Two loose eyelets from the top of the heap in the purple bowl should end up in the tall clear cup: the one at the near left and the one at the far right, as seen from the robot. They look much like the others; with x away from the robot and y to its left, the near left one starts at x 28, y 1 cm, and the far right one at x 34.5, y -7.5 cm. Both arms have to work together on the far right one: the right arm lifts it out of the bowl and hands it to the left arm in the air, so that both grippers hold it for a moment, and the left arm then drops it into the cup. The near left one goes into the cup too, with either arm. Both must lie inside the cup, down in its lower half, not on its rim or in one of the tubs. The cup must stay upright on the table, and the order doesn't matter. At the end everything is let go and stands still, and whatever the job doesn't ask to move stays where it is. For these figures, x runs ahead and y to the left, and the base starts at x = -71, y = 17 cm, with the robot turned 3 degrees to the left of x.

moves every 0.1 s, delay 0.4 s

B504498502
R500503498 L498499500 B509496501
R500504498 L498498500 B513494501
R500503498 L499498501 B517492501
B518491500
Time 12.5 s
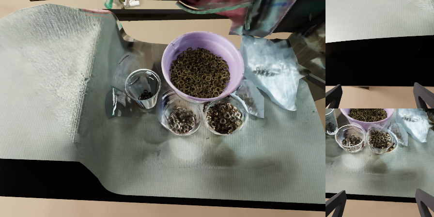C570 R540572225505563577599489502090e534541075 L400573223493564577599512499089e408541073 E500549

B518490500
B518490500
B518490500
B518490500
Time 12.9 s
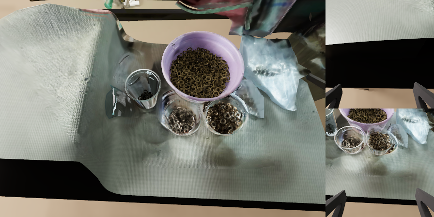C570 R541572229505563577599489502090e535541078 L401573226493564577599512499089e409541076 E500549

B518490500
B518490500
B518490500
B518491500
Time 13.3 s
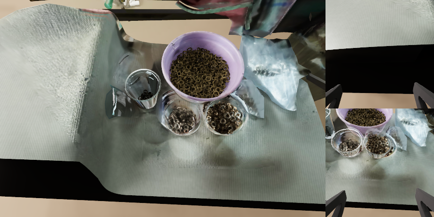C570 R543572233505563577599489502090e538541082 L403573231493564577599512499089e411541080 E500549

B519491500
B519491500
B519490500
B518490500
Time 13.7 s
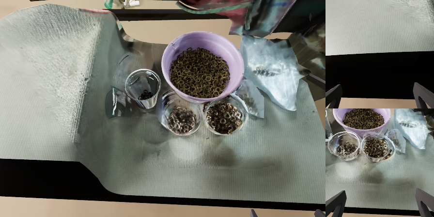C570 R545572238505563577599489502090e540541087 L405573235493564577599512499089e413541085 E500549

B518490500
B518490500
B518490500
B518490500
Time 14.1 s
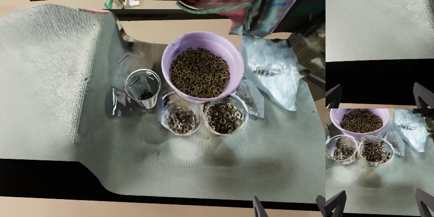C570 R547572242505563577599489502090e542541092 L407573240493564577599512499089e415541090 E500549

B518490500
B518490500
B519491500
B519491500
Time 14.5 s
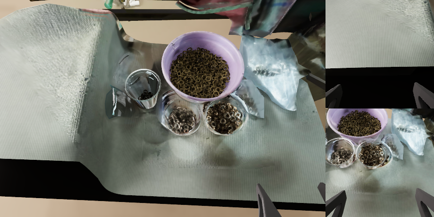C570 R549572247505563577599489502090e544541096 L409573245493564577599512499089e417541094 E500549

B519491500
B518490500
B518490500
B518490500
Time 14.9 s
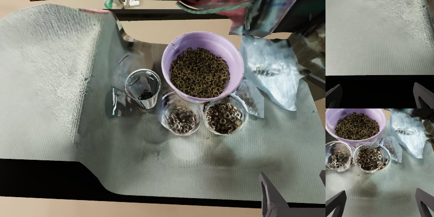C570 R551572251505563577599489502090e546541101 L411573249493564577599512499089e420541099 E500549

B518490500
B518490500
B518490500
B518490500
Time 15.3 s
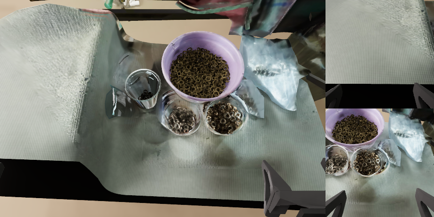C570 R553572256505563577599489502090e548541105 L414573254493564577599512499089e422541103 E500549

B519490500
B519491500
B519491500
B518491500
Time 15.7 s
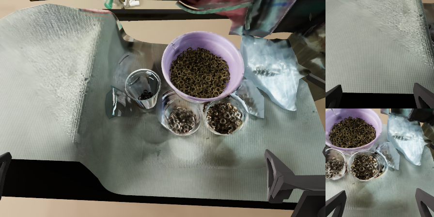C570 R556572261505563577599489502090e550541110 L416573259493564577599512499089e424541108 E500549

B518490500
B518490500
B518490500
B518490500
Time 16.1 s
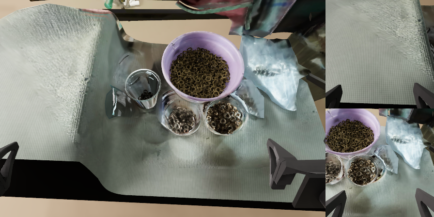C570 R557572265505563577599489502090e552541115 L418573263493564577599512499089e426541113 E500549

B518490500
B518490500
B519490500
B519490500
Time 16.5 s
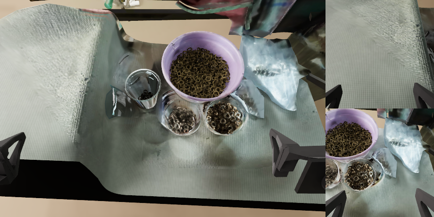C570 R560572270505563577599489502090e554541119 L420573268493564577599512499089e428541117 E500549

B519491500
B518491500
B518491500
B518490500
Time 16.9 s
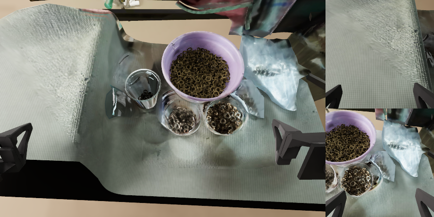C570 R562572275505563577599489502090e556541124 L422573272493564577599512499089e430541122 E500549

B518490500
B518490500
B518490500
B518490500
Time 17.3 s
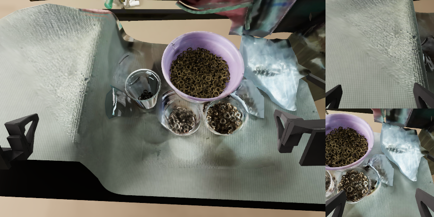C570 R564572279505563577599489502090e558541128 L424573277493564577599512499089e432541127 E500549

B518490500
B519490500
B519490500
B519491500
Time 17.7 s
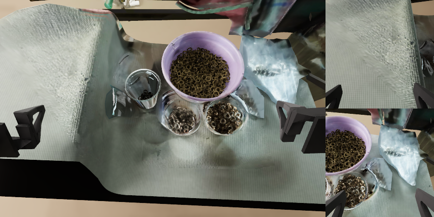C570 R566572284505563577599489502090e560541133 L426573282493564577599512499089e434541131 E500549

B518491500
B518491500
B518490500
B518490500
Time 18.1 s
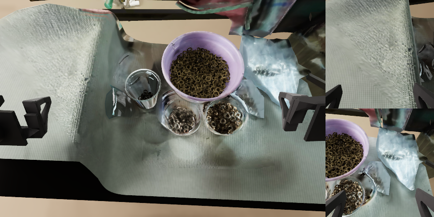C570 R568572288505563577599489502090e562541138 L428573286493564577599512499089e436541136 E500549

B518490500
B518490500
B518490500
B518490500
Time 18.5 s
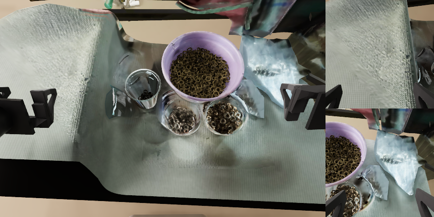C570 R570572293505563577599489502090e564541142 L430573291493564577599512499089e438541140 E500549

B519490500
B519491500
B519491500
B518491500
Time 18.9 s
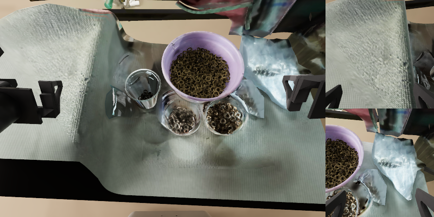C570 R572572298505563577599489502090e566541147 L432573295493564577599512499089e440541145 E500549

B518490500
B518490500
B518490500
B518490500
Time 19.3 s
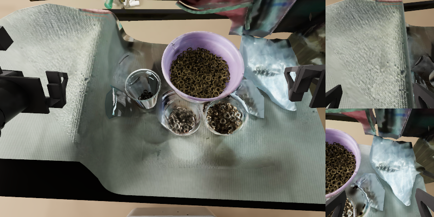C570 R574572302505563577599489502090e568541152 L434573300493564577599512499089e442541150 E500549

B518490500
B518490500
B518490500
B519490500
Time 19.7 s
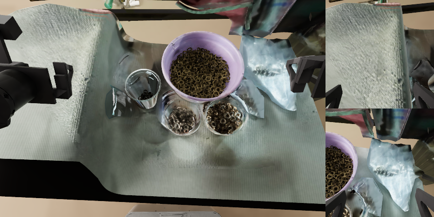C570 R576572307505563577599489502090e570541156 L436573305493564577599512499089e444541154 E500549

B519491500
B519491500
B518491500
B518490500
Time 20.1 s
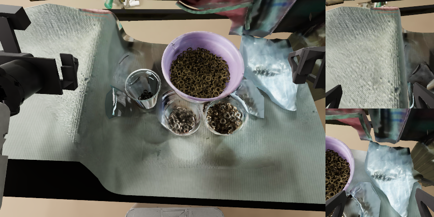C570 R578572311505563577599489502090e573541161 L438573309493564577599512499089e446541159 E500549

B518490500
B518490500
B518490500
B518490500
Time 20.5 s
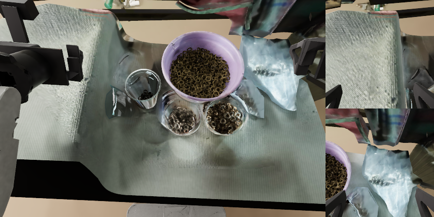C570 R580572316505563577599489502090e575541165 L440573314493564577599512499089e448541164 E500549

B518490500
B519490500
B519491500
B519491500
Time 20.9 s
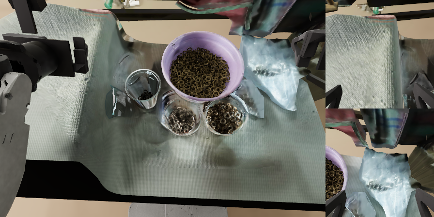C570 R582572321505563577599489502090e577541170 L442573319493564577599512499089e450541168 E500549

B518491500
B518490500
B518490500
B518490500
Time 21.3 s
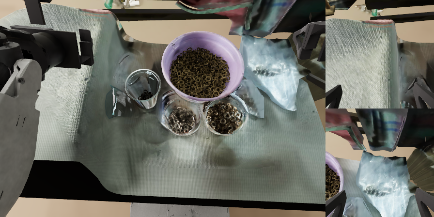C570 R584572325505563577599489502090e579541175 L444573323493564577599512499089e453541173 E500549

B518490500
B518490500
B518490500
B518490500
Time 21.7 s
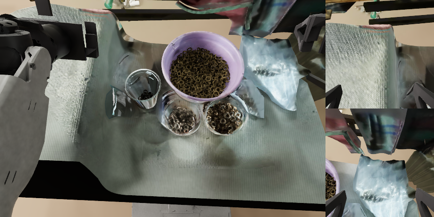C570 R586572330505563577599489502090e581541179 L446573328493564577599512499089e455541177 E500549

B519490500
B519491500
B519491500
B518491500
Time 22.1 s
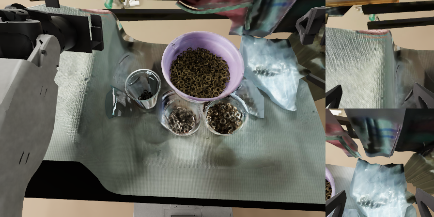C570 R589572334505563577599489502090e583541184 L449573332493564577599512499089e457541182 E500549

B518490500
B518490500
B518490500
B518490500
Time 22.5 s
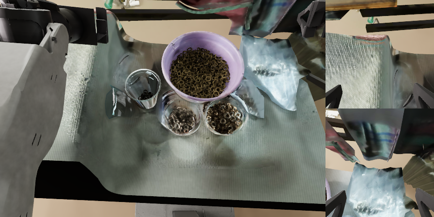C570 R590572339505563577599489502090e585541188 L451573337493564577599512499089e459541187 E500549

B518490500
B519490500
B514493501
B510495500
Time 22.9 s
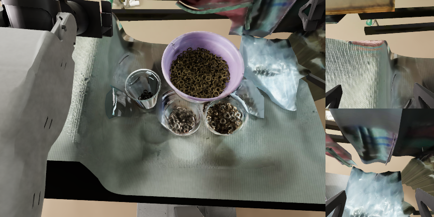C570 R593572344505563577599489502090e587541193 L453573342493564577599512499089e461541191 E500549

B505497500
hold
hold
hold
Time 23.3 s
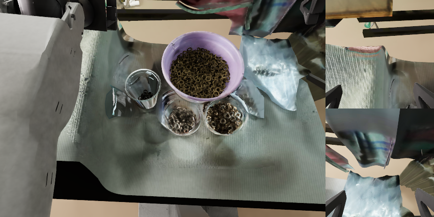C570 R594572348505563577599489502090e589541197 L454573346493564577599512499089e462541195 E500549

R495502498498493499460 L511503495499508500460
R490505495497487499460 L521506491498517499460
R493506493496485498461 L521507489497520500460
R497506493496485497482 L517508487497519501481
R495507493496485497500 L520506489497519502500
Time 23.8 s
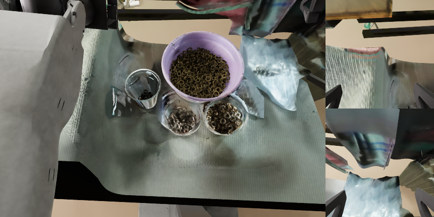C570 R593572348503564577599489506074e592540197 L456574346496564577599511496075e460540195 E500549

R493506494497484497500 L523507488497520502500
R493507494497484498500 L523507489496520503500
R494506494496485497500 L522505491496519503500
R495504496497485497500 L522504492496518504500
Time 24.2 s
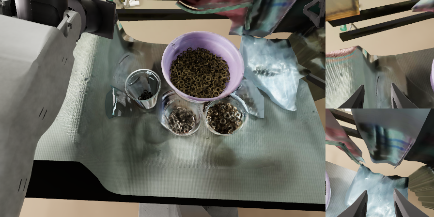C570 R588575345487568572595488528034e604538198 L467577341518567572594510467034e447538195 E500549

R494503497497485497500 L523505491496518505500
R494504496497485497500 L525507490496519505500
R494504496497485498500 L525506491496519506500
R495504497497484498500 L525505492496517507500
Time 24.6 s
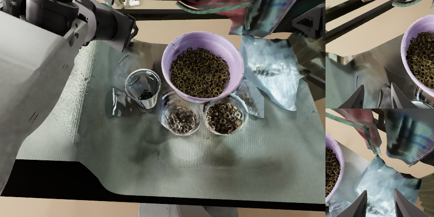C570 R582579341473572563586489550034e616534200 L480580336536572559580508441034e436535198 E500549

R495504497497484497500 L527504492495517508500
R500501501499491497500 L515502498497510505500
R500500501499492498500 L514502499498509506500
R493504497497488499500 L519504495497512508500
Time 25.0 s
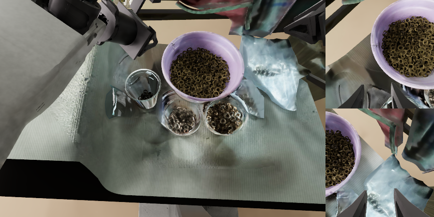C570 R577582337460576552572491569034e626530204 L493584330545579542561508421034e429531206 E500549

R495504497497491499500 L517507491496510506500
R500500502499491498500 L520501497497509506500
R496502499498488498500 L523503496496511509500
R498502500499491498500 L520501497497509507500
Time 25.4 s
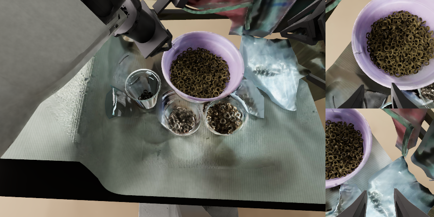C570 R574584335454579541559493580034e631527210 L501587325543586529544508411034e427529215 E500549

R497501501499491498500 L522500499498508507500
R493503496497487498500 L525505495497511510500
R496503498498491499500 L521507493497509508500e516500519
R498499503499492499500 L520506500498507507500e520501518
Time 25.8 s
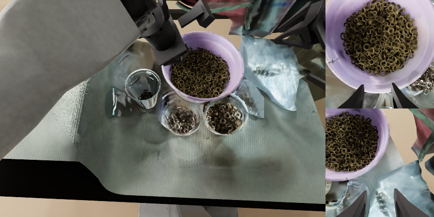C570 R571585334450580532547494588034e634524215 L511589321538591516529505405034e428527224 E500549

R496502500498490499500 L516512501498507510500
R496502499498490498500 L515517494496508510500
R497499501500493499500 L510511503499505505500
R498500501500494499500 L504511504500503503500e514503504
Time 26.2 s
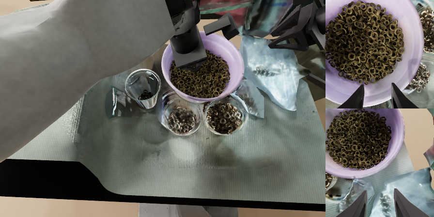C570 R569586332447582522535497594034e635522220 L519592320530595510518504402034e433526233 E500549

R499502500499495499500 L500512504499502503500e513505500
R500501500499496499500 L500512500499501503500
R500500501 L504510497
R499500500500498500500 L503509497499501501500
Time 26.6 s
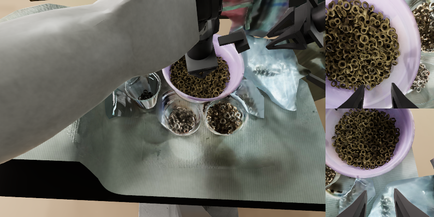C570 R566587331446583514523498597034e636521224 L523599317520598503509502400034e438526238 E500549

R499502499499497500500 L502509498499502502500
R499502499499497499500 L501508499
R499500501500497499500 L502507500499502502500e511505497
L502504500e511505495
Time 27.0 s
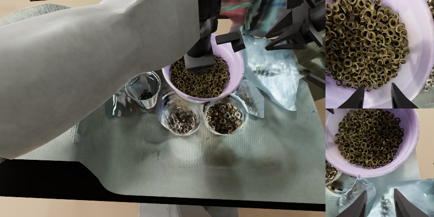C570 R566588331446583511519499598034e635521226 L522602319517599502508501400034e442527239 E500549

L505501500
L504501497
L501501498
L501501499
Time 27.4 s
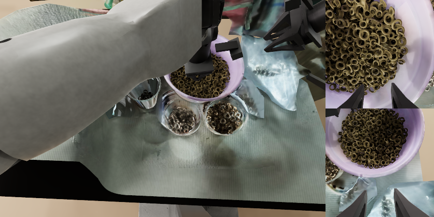C570 R565588330446584509515500599035e635520227 L521605319513599501506501400034e444527238 E500549

hold
hold
hold
hold
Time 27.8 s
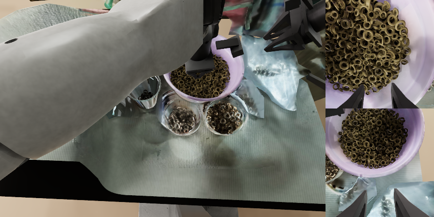C570 R565588330446584509515500599035e635520227 L522605319514599501506500400034e445528238 E500549

hold
L497512499
L494522499
L492526497
L494521496
L497511500
L500508502e508505494
L501508502e509505494
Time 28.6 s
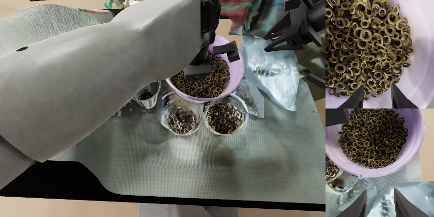C570 R565588330446584509515500599035e635520227 L520612317513599500505500400034e447529237 E500549

L502509500
L501509498
L500509498
L500508500
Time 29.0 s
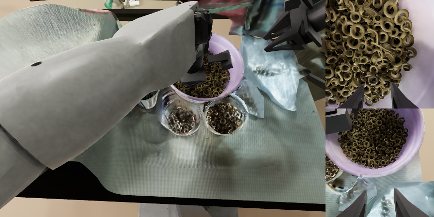C570 R565588330446584509515500599035e635520227 L519616319514599501506500400034e449530235 E500549

L500507501
L501504500
hold
hold
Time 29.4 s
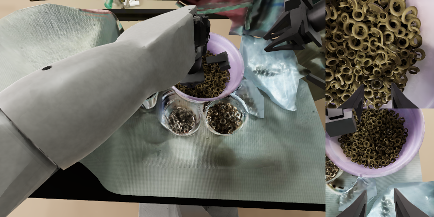C570 R565588330446584509515500599035e635520227 L519620318514599501506500400034e451531235 E500549

hold
hold
L499501501
L499502502
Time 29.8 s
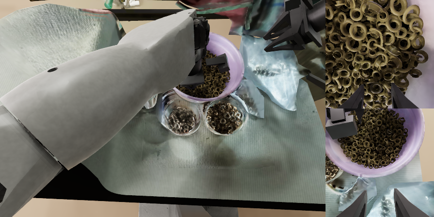C570 R565588330446584509515500599035e635520227 L519621318514599501506500400034e452531235 E500549

L499504502
L500504501
L501502501
hold
L500500501500500500495
L500500501500500500495
L500500501501500500495
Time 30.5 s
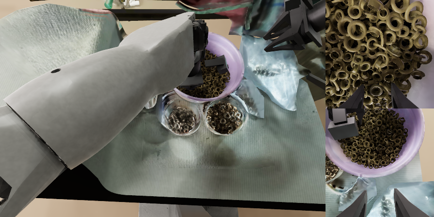C570 R565588330446584509515500599035e635520227 L519622318514599500506500400034e452531235 E500549

L500499501501500500495
L500499500500500500495
L499500500500500500495
L499500500500500500495
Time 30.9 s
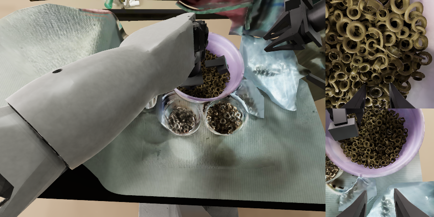C570 R565588330446584509515500599035e635520227 L519623318513599501506500400029e453531235 E500549

L500500500500500500495
L499500501500500500495
L500500500500500500495
L500500500500500500495
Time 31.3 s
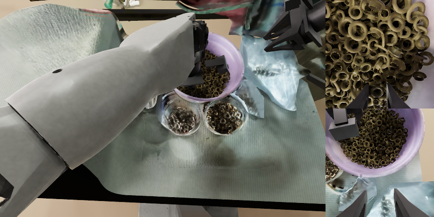C570 R565588330446584509515500599035e635520227 L519623318513599501506500400020e453531235 E500549

L500500500500500500495
L499500500500500500495
L498485500500500500507
L498470500
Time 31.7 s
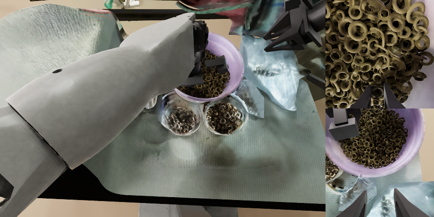C570 R565588330446584509515500599035e635520227 L519623318513599501506500400016e452531235 E500549

L495462501
L493477502
L491476503501499500500e488499495
L490471500500498499500e486499492
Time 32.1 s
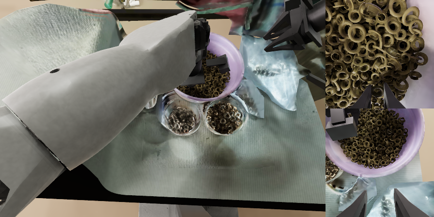C570 R565588330446584509515500599035e635520227 L521617317515599500506499400016e451531235 E500549

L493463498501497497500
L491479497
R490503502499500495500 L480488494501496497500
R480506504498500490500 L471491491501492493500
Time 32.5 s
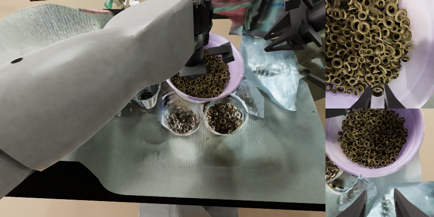C570 R565588330446584509515500599035e635520227 L519605318515599501506500400013e445530234 E500549

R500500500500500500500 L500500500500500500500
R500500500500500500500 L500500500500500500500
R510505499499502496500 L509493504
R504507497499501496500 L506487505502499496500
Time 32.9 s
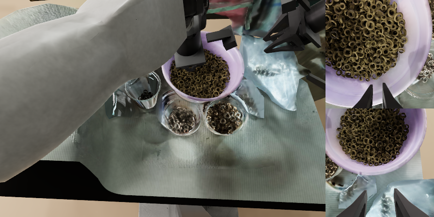C570 R565591330454588507516500599035e635520229 L514596317522597505512502401012e440529231 E500549

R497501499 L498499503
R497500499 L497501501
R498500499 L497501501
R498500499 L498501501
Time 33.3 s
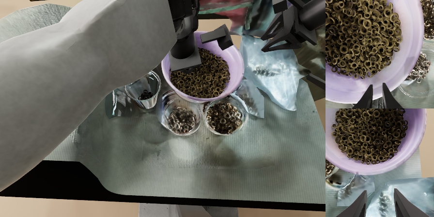C570 R565591331455589508516499599035e634520230 L514596316523597504513501401012e438530227 E500549

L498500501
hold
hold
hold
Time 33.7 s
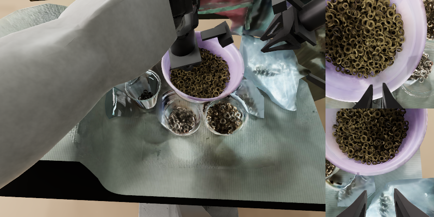C570 R565590331455589508515499599035e634520230 L514596317523597504513501401012e438530228 E500549

hold
hold
L505514502499501505523
L509529503499503509523
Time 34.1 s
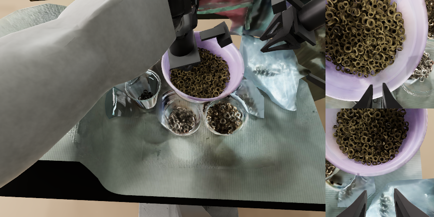C570 R564590331454589508515499599035e634520230 L514596317523597504513501401012e438530228 E500549

L512531503498503510512
L515525502498503508500
L510521504499503508500e528504508
L505520504500502507500e525504504
L508517500499502505500
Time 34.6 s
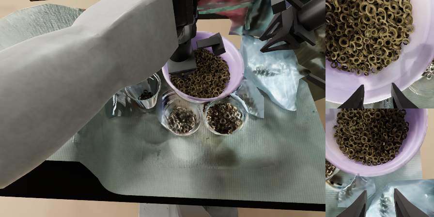C570 R564590331454589508515499599035e634520230 L513606317512599502511501401034e442530231 E500549

L507514497498501504500
L504512498
L504508501
L504507501e513505494
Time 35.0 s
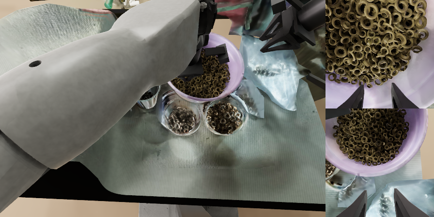C570 R564590331454589508515499599035e634520230 L515613319502600502507502400034e450531235 E500549

L504507500e513505493
L506507498
L506509494
L505508494
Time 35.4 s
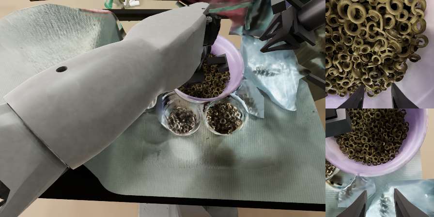C570 R564590331454589508515500599035e634520230 L515618319499600501506501400034e454531235 E500549

L504504496
L504501497
L504501498
L504501498
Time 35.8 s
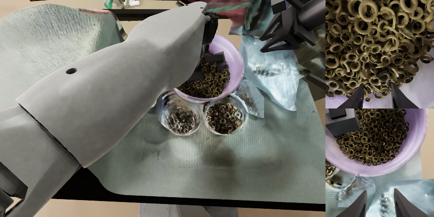C570 R564590331454589508515500599035e634520230 L514620320499600502507502400034e456532234 E500549

L503501498
L502500498
hold
Le503502497
Le503502497
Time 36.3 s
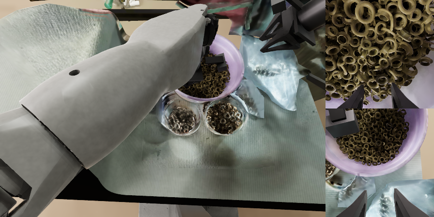C570 R564590331454589508515500599035e634520230 L515620320499600501507501400034e457532234 E500549

L502501498
hold
L499499502
hold
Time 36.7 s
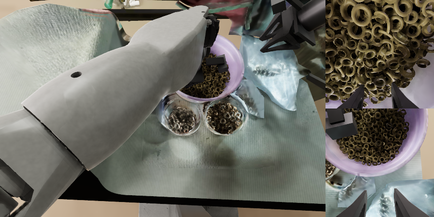C570 R564590331454589508515500599035e634520230 L516621319499600501506501400034e457533234 E500549

L501501502
L503502504
L502504502
L501504501
L500503501
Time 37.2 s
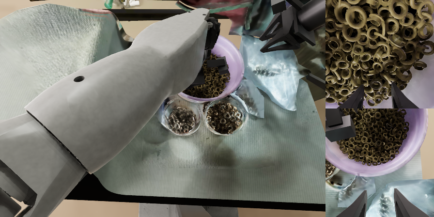C570 R564590331454589508515500599035e634520230 L516621318500600501506501400034e458533233 E500549

L499502501
hold
hold
hold
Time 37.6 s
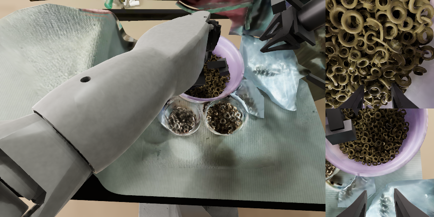C570 R564590331454589508515500599035e634520230 L517623318499600500506500400034e459533233 E500549

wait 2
L500499500500500500495
L500500500500500500495
L500500500500500500495
L500500500500500500495
L500500500500500500495
L500500500500500500495
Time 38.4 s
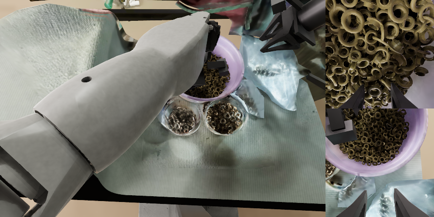C570 R564590331454589508515500599035e634520230 L517623318500600500506500400030e460533233 E500549

L500500500500500500495
L500500500500500500495
L500500500500500500495
L500499500500500500495
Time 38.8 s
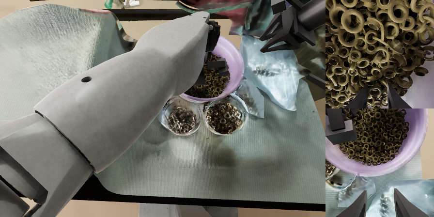C570 R564590331454589508515500599035e634520230 L517623318500600500506500400023e460533233 E500549

L500500500500500500495
L500500500500500500495
L500500500500500500495
L500500500500500500495
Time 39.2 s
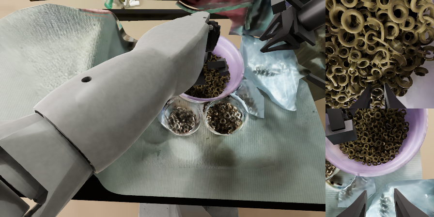C570 R564590331454589508515500599035e634520230 L517623318500600500506500400016e460533233 E500549

L500500500500500500507
hold
hold
hold
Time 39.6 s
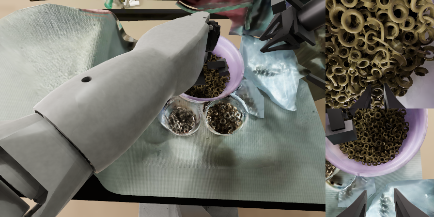C570 R564590331454589508515500599035e634520230 L517623318500600500506500400016e460533233 E500549

L500490500
L500480500
L498468501501498496500
L492465503502495493500
L489468501502494493500e483504482
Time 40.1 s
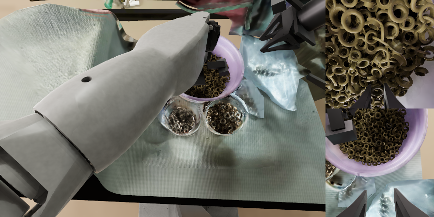C570 R564590331454589508515500599035e634520230 L517622318500600500506500400016e458533233 E500549

L485472495501494493500e484505477
L487475487500495492500
L488478486500496492500
R486503502499499495500 L476486488501495493500
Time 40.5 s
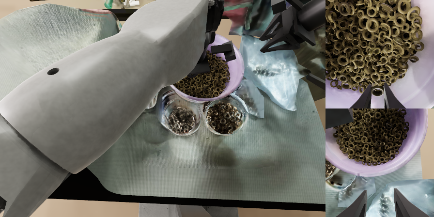C570 R564590331454589508515500599035e634520230 L517606322508600504512503401016e453533230 E500549

R473506505498499489500 L466492487501494492500e483505464
R464505506498498488500 L464498485501494494500e486505462
R463498513499498489500 L467506479500495494500
R467500515499499488500 L470509477500495492500
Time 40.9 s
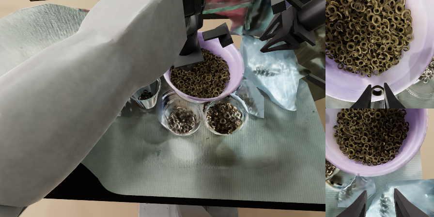C570 R564592330457590507516500599035e632521232 L512596319520598506519502402016e447534221 E500549

R472502515500500488500 L470508479499495492500
R474510511499499488500 L466507482500495493500
R477518508499499488500 L466506483501495493500
R482520507499499489500 L469505484501495493500
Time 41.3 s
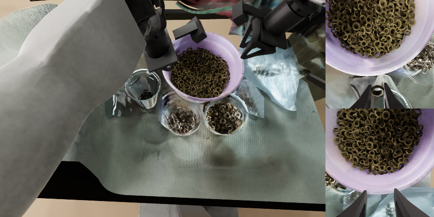C570 R551596331474597502514501599035e623522240 L500595314530595511527502404016e441535209 E500549

R488510506499499494500 L481506487500497496500
R495510505499500496500e482504503 L494504492
R501513505500501496500e484506499 L501502496
R502516502500501497500 L502500498
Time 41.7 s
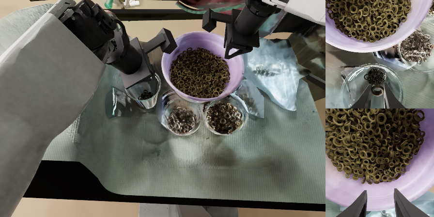C570 R542603333491600501512500599035e612522248 L486596309539591515535501406016e437535198 E500549

R498515497499499498500
R498512498
R500509501501500498500
R500507502
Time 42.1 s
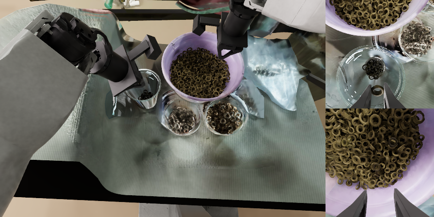C570 R541606335496600500513500599035e605523251 L483598307540591515537500407016e436535194 E500549

R500508501500500498500e489505497
R500508500e488505496
R497508497
R498504498
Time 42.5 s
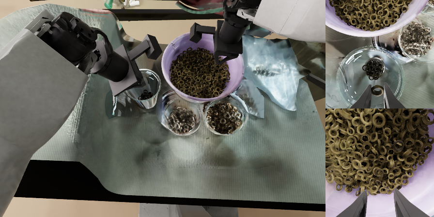C570 R540610335498600500512500599035e602524250 L483598307540590515537500407016e436535194 E500549

R500502499
hold
hold
L504509505
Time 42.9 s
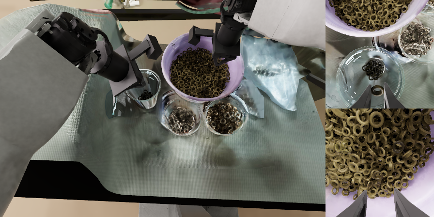C570 R540613335499600500512500599035e599525250 L483598307540590515537500407016e436535194 E500549

L507516510
L507519512
L505510508
L502509505
L500511503
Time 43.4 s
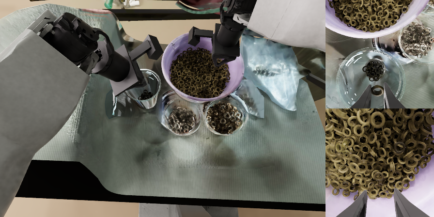C570 R540613335499600500512500599035e599525249 L484601308540590515536500407016e437535195 E500549

L501512502
L502510501
L502508501
L501508502
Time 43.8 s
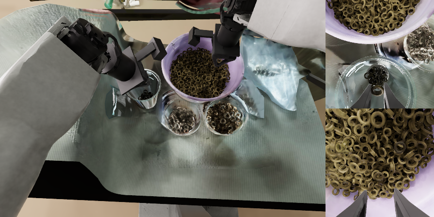C570 R540613335499600500512500599035e599525249 L485605311540590516537500407016e440536198 E500549

L501508502
L501508501
L501504501500500500514
L501502501500500500510
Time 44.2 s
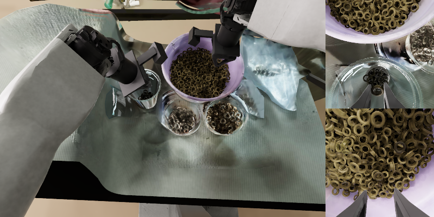C570 R541613335499600500512500599035e599525249 L486608311540590515536500407016e441536199 E500549

L500501501500500500505
hold
hold
hold
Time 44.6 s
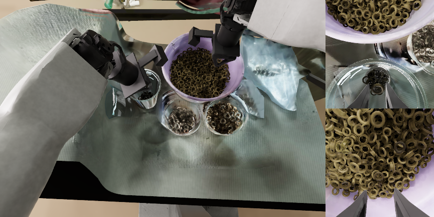C570 R541613335499600500512500599035e599525249 L486610311541590515536499407026e442537199 E500549

hold
hold
hold
hold
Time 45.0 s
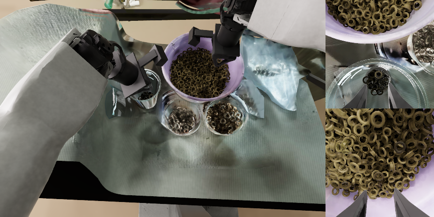C570 R541613335499600500512500599035e599525249 L486610311541590515536499407026e442537199 E500549

L500485500499499497495
L500470501498497494495
L501469500498495488500
L498478501498493485500
L499485499496492484500
L505489493495493484500
Re494503496 L510487495496494483500
Re493504495 L508486498496493483500
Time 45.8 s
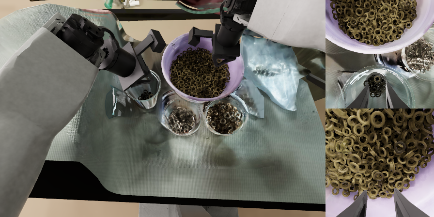C570 R541613335499600500512500599035e599525249 L486598314552583518542493409021e443537198 E500549

R498502497 L506486501496492483500
R499501498 L505486502496492483500
L508486502496493483500
R501499502 L509487502496493483500
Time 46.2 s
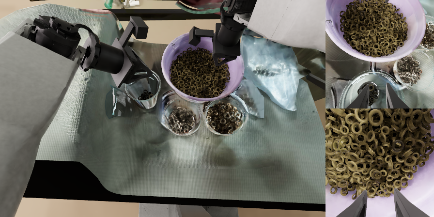C570 R541612336499600501513499599035e599526249 L489592313569570520547478414021e447538196 E500549

R500509499 L509487503496493483500
R501517497 L509487504496493483500
R500521496e484506494 L510487504496493483500
R500520497e482506495 L510487504496493483500
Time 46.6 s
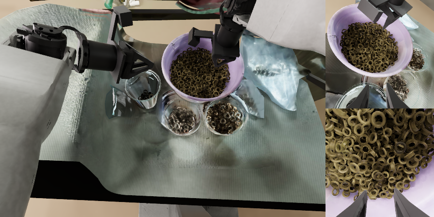C570 R540613335499600500512500599035e597526248 L490586315581552525549463421021e453539195 E500549

R497512498 L507493502498496490500
R497504499 L506494501498496491500
L505492502497495490500
R501499502 L504492503497495489500e510501499
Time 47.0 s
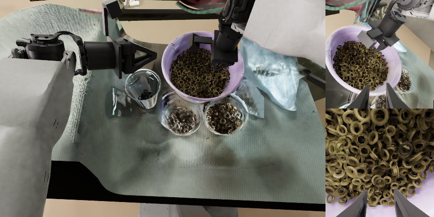C570 R541620334499600500512500599035e594528247 L493580318589533532545448428021e461540195 E500549

R501499503 L505497500498498493500e504500499
R501499503 L502497500498498495500
L502496501498497494500
L505494501498497492500
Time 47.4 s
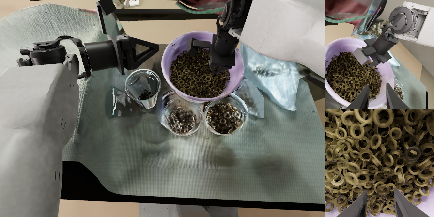C570 R541622333499600499512501599035e592528246 L494576320590522538543441432021e466541195 E500549

L504495501498497492500
L503496501498497494500
Re495502497 L501498500499499497500
Re495502497 Le497500498
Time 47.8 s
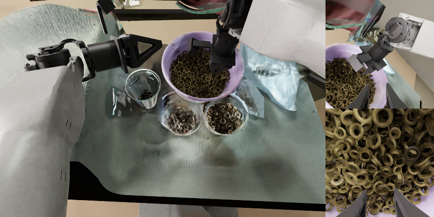C570 R541621333499600499512501599035e592528246 L496574320591515540539436434021e469541195 E500549

R498501497 L499501498
R499502496 L497501499
L498502498
L499501498
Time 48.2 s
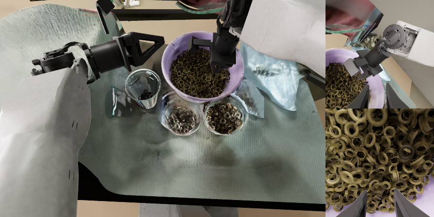C570 R541620336500600501513499599035e591528246 L497573321590510542537433436021e471541196 E500549

hold
hold
hold
hold
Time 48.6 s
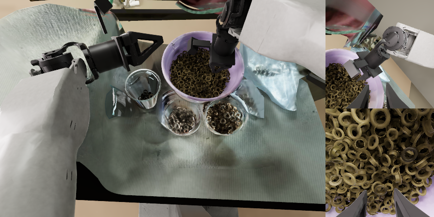C570 R541621334499600500512500599035e591529245 L496573321590510542537433436021e471541196 E500549

hold
R500501500
R501502500
R500504500
R501506500
R500504500
hold
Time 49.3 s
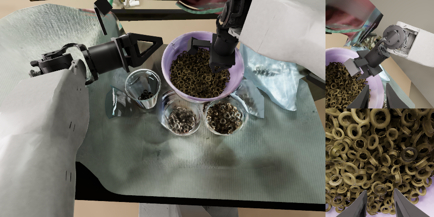C570 R540621334499600500512500599035e591529245 L496573321590510542537433436021e470541195 E500549

R500500501500500499495
R501500501500500499495
R501500502500500500495
R502501502501500500495
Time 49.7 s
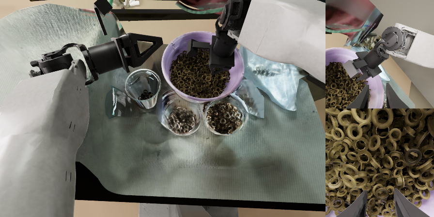C570 R541623333499600500512500599035e590529245 L496573321590510542537433436021e470541195 E500549

R501501501501499500495
R501500502501499499495
R502499503501500499495
R502500504501500499495
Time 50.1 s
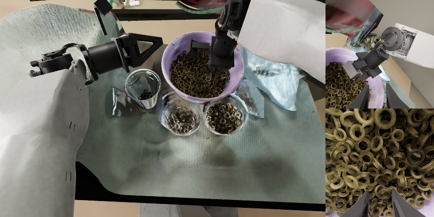C570 R540623333499600498512502599027e590529245 L496573321590510542537433436021e470541195 E500549

R503501503502500499495
R503501502501500499495
R503501503501500499495
R503500503501500500495
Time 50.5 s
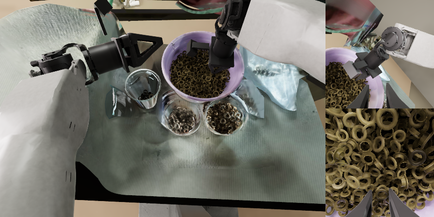C570 R540623333499600498512502599020e590529245 L496573321590510542537433436021e470541195 E500549

R503501501501500499495
R502501500501500499495
R501499502501500500507
R501499502
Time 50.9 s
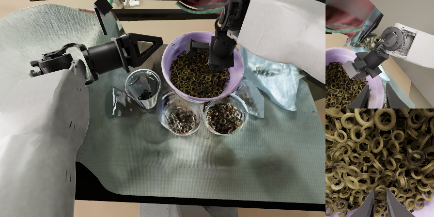C570 R540623333499600499512502599016e590529245 L496573321590510542537433436021e470541195 E500549

hold
hold
R500485499
R500470499
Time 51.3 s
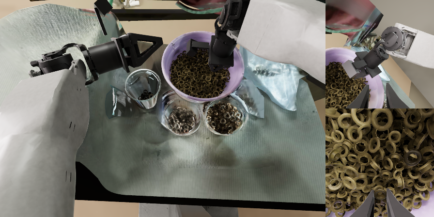C570 R540623334499600500512500599015e590529245 L496573321590510542537433436021e470541195 E500549

R501461500
R502475500
R500480499505499506500
R498480497510499512500
R496479492512499515500e519514458
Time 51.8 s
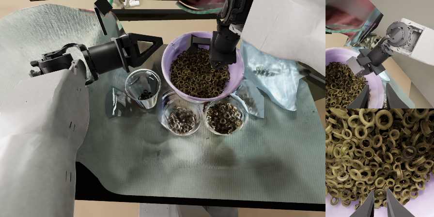C570 R540614333499600500512500599015e594529244 L496573321590510542537433436021e470541195 E500549

R497487484511499514500e515514455 Le494500498
R490488480511498515500 Le493500498
R486486479510497515500
R487486482511498515500
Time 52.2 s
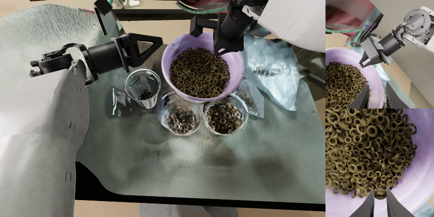C570 R539603337486598514511487599016e601530237 L496573321590510542537433436021e470541195 E500549

R488486484512499515500
R487487482511498515500
R485489480511498515500
R485488482511498515500
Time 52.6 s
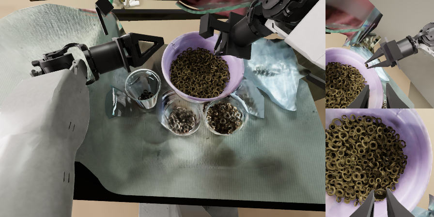C570 R535596332465589531513472595016e606535221 L497573320590510542537433436021e469541195 E500549

R485488482511498515500
R485487483512498515500 L514499500
R485486483512498515500 L529497500
R491493487505499509500 L525496499
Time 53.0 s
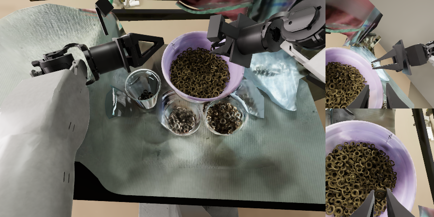C570 R530590328447572545518458589016e608537208 L497573320590510542537433436021e469541195 E500549

R492495489504499508500 L527497498e506500496
R490491492507499509500 L523500499e503500496
R490489493508499510500 L519500499
R494495494503499506500 L512499500
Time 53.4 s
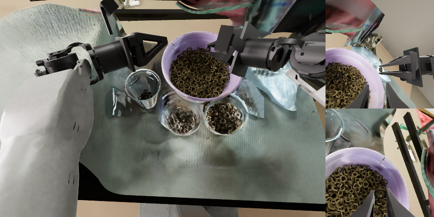C570 R526586322435553554525448582016e608537198 L503573321590510542537433436021e471541194 E500549

R496500494 L511501501
R498500498 L512503501
L514503500e498500500
L513503500e496500500
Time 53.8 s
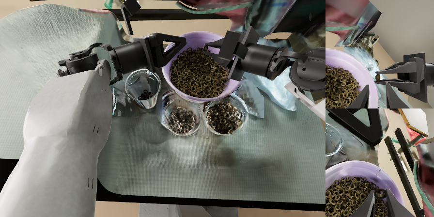C570 R523581321429540557530443577016e608537194 L510573320590510542537432436021e473541193 E500549

R498499500 L509502499
L504504501
L505503501
L507503501
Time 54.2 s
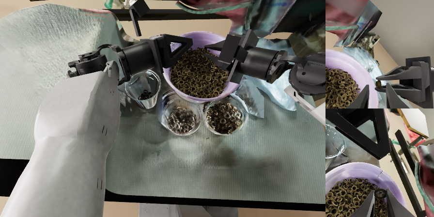C570 R522581320429540557530443577016e608537193 L516574320591509541536432436021e474541193 E500549

L505501501
L503500501e496500500
L502499501e496500500
hold
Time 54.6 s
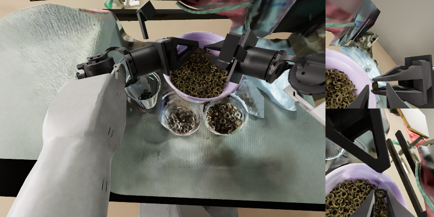C570 R522581320428540557530444577016e608537193 L517576320590510542537433436021e474541193 E500549

hold
hold
hold
L502503502
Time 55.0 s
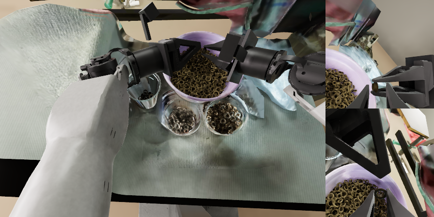C570 R522581320428540557530444577016e608537193 L518576320590510542537432436021e474541193 E500549

L503506503
L502504503
L504501503
L506501502
L506502501e496500501
L507502500e495500500
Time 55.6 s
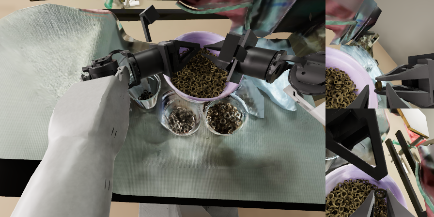C570 R522581320428540557530444577016e608537193 L518579320590510542537432437021e474541194 E500549

L506501499
L501501501
L500501502
hold
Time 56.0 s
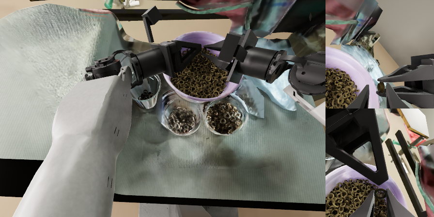C570 R522581320428540557530444577016e608537193 L522579320591510541536432436021e473541194 E500549

hold
hold
hold
L500499501500499500495
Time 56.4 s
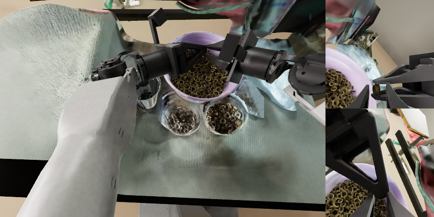C570 R522581320428540557530444577016e608537193 L522580320591510541536432436021e473541194 E500549

L500499501500499500495
L500500500500500500492
L500500499500500500493
L500500500500500500494
L501500500500500500495
L500500500500500500495
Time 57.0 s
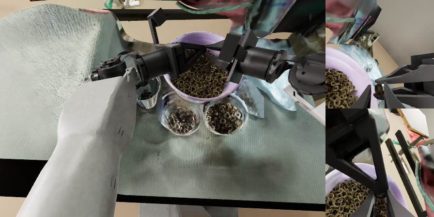C570 R522581320428540557530444577016e608537193 L522580320590510542537432436014e473541194 E500549

L500500500500500500495
L500501500500500500495
L500500500500500500506
hold
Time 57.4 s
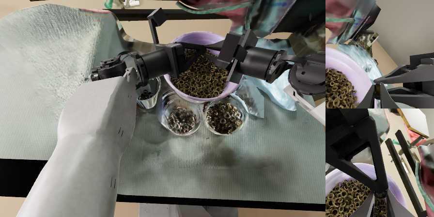C570 R522581320428540557530444577016e608537193 L522580320591510541536432436007e473541194 E500549

hold
hold
hold
R501500500500500500517
R500500499500500500517
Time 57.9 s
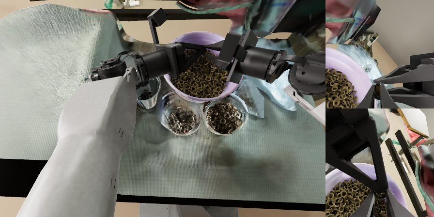C570 R522581320429540557530444577016e608537193 L522580320591510541536432436007e473541194 E500549

R500500500500500500511
hold
hold
hold
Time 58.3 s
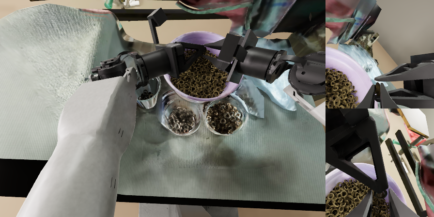C570 R522581320429540557530444577031e608537193 L522580320590510542537432436007e473541194 E500549

R511503499 L488495499501502504500
R522507497 L475490499502503508500
R531505495 L469493498503505513500
R534504491 L471501496503507516500
R531500488500500499540 L475505494503508518500
R528496488500500499540 L478505493504508518500
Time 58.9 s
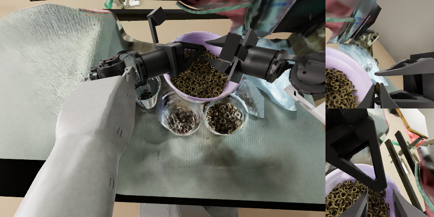C570 R524581321428539557531444577032e610537192 L519578320591514540538434435007e469541194 E500549

R528496489500500499540 L478503495504508517500
R529497489500500500524 L477505494503507517500
R529497489500500500512 L476505495503507517500
R529497488 L478505494504508517500
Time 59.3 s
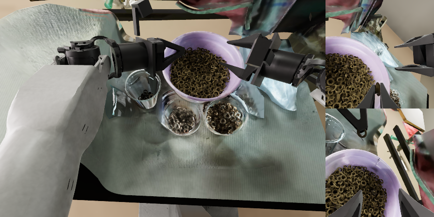C570 R537581318429540558531444577066e617534189 L508579318589533532546447428007e457540194 E500549

R517498492 L478506494504508517500
R507501496 L477505495504507517500
L477506495503507517500
R498500499 L478507495503507517500
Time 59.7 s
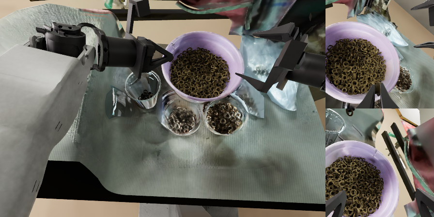C570 R548579315429539558531444577089e623531185 L501582315582552524548461421007e445537194 E500549

L479508497504508517500
L479510497504508517500
L486506499502504511500
L490506501502503509500
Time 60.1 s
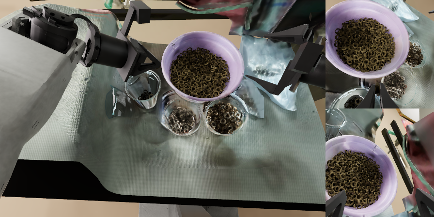C570 R551579314429540558531444577089e626530183 L493585312569570519547476415007e434534196 E500549

L493510500502504510500
L495511500502505511500
L494505501501502506500
L494504503501502505500
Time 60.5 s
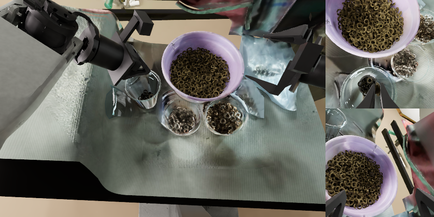C570 R551579314429540558531444577089e626530183 L487589311557580517544487411007e427531198 E500549

L496507501501502506500
L496506502502502507500
L497507501502502506500
L496507500501503506500
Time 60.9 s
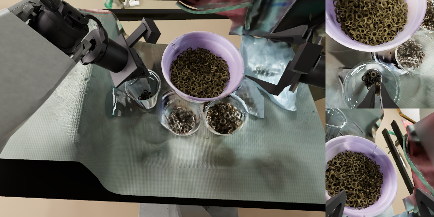C570 R551579314429540558531444577089e626530183 L486592310550585515540493409007e425530200 E500549

L496506501501502505500
L496502503
L497501501
L498501501
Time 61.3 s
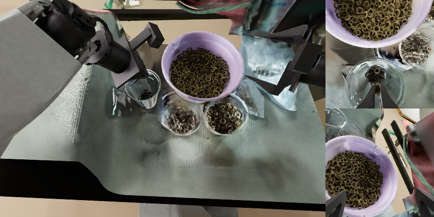C570 R551579314429540558531444577089e626530183 L486595310543589515537498407007e424530201 E500549

L498501500
L498501500
L498500501
hold
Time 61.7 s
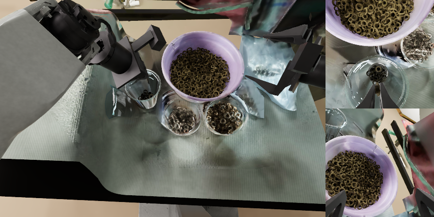C570 R551579314429540558531444577089e626530183 L485595310541590515536500407007e424529202 E500549

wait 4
L501515501
L503530502
L503525500
L508523498
L506527501
L503522501
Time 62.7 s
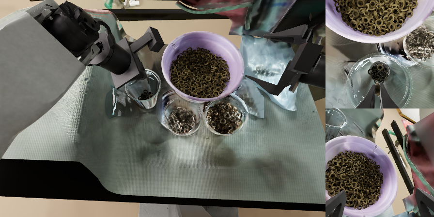C570 R551579314429540558531444577089e626530183 L483601312539591516537501407007e425530203 E500549

L504509498499500499520
L505499501500501499520
L504498501500501499512
L503497502
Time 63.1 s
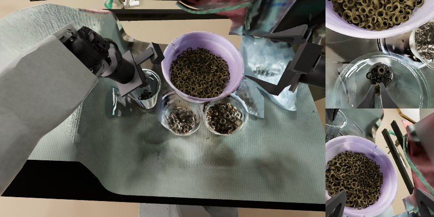C570 R551579314429540558531444577089e626530183 L483612311539591515537500407007e429531204 E500549

L504498501
L503499500
L501479500
L500459500
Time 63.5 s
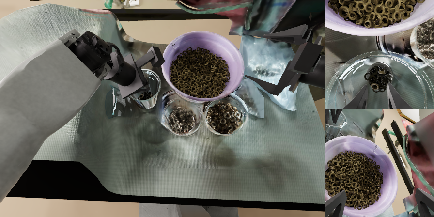C570 R551579314429540558531444577089e626530183 L484611311539591515536500407025e429532204 E500549

L492449499
L479451499
L469457495501499501540
L466462490500500501540
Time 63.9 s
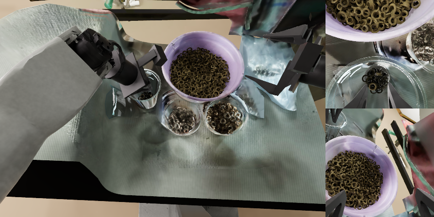C570 R551579314429540558531444577089e626530183 L487605310541590513535498406025e427531203 E500549

L478481490499500501540
L490496495499500502530
L499501498500500501518
L502502498500500500506
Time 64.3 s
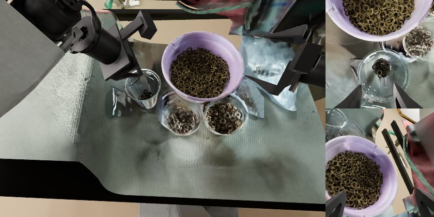C570 R551579314429540558531444577089e626530183 L478585310541590516536500407060e419526202 E500549

hold
hold
hold
hold
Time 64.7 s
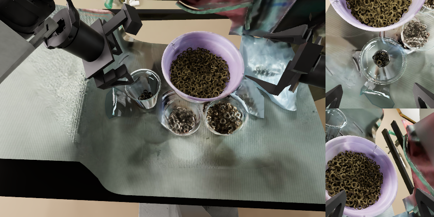C570 R551579314429540558531444577089e626530183 L475583309540590516536500407089e414524200 E500549

hold
hold
hold
hold
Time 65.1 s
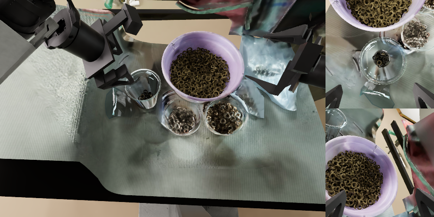C570 R551579314429540558531444577089e626530183 L475583309540590516536500407089e414524200 E500549

hold
hold
hold
hold
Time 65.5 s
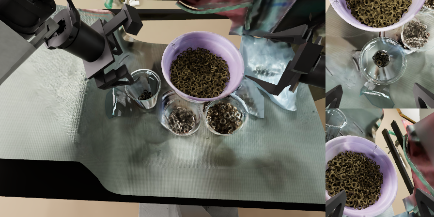C570 R551579314429540558531444577089e626530183 L475583309540590516536500407089e414524200 E500549

hold
hold
hold
hold
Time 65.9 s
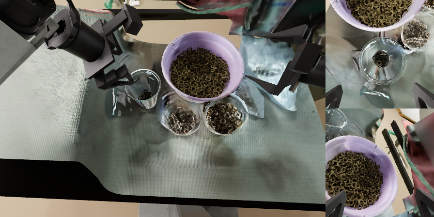C570 R551579314429540558531444577089e626530183 L475583309540590516536500407089e414524200 E500549

done
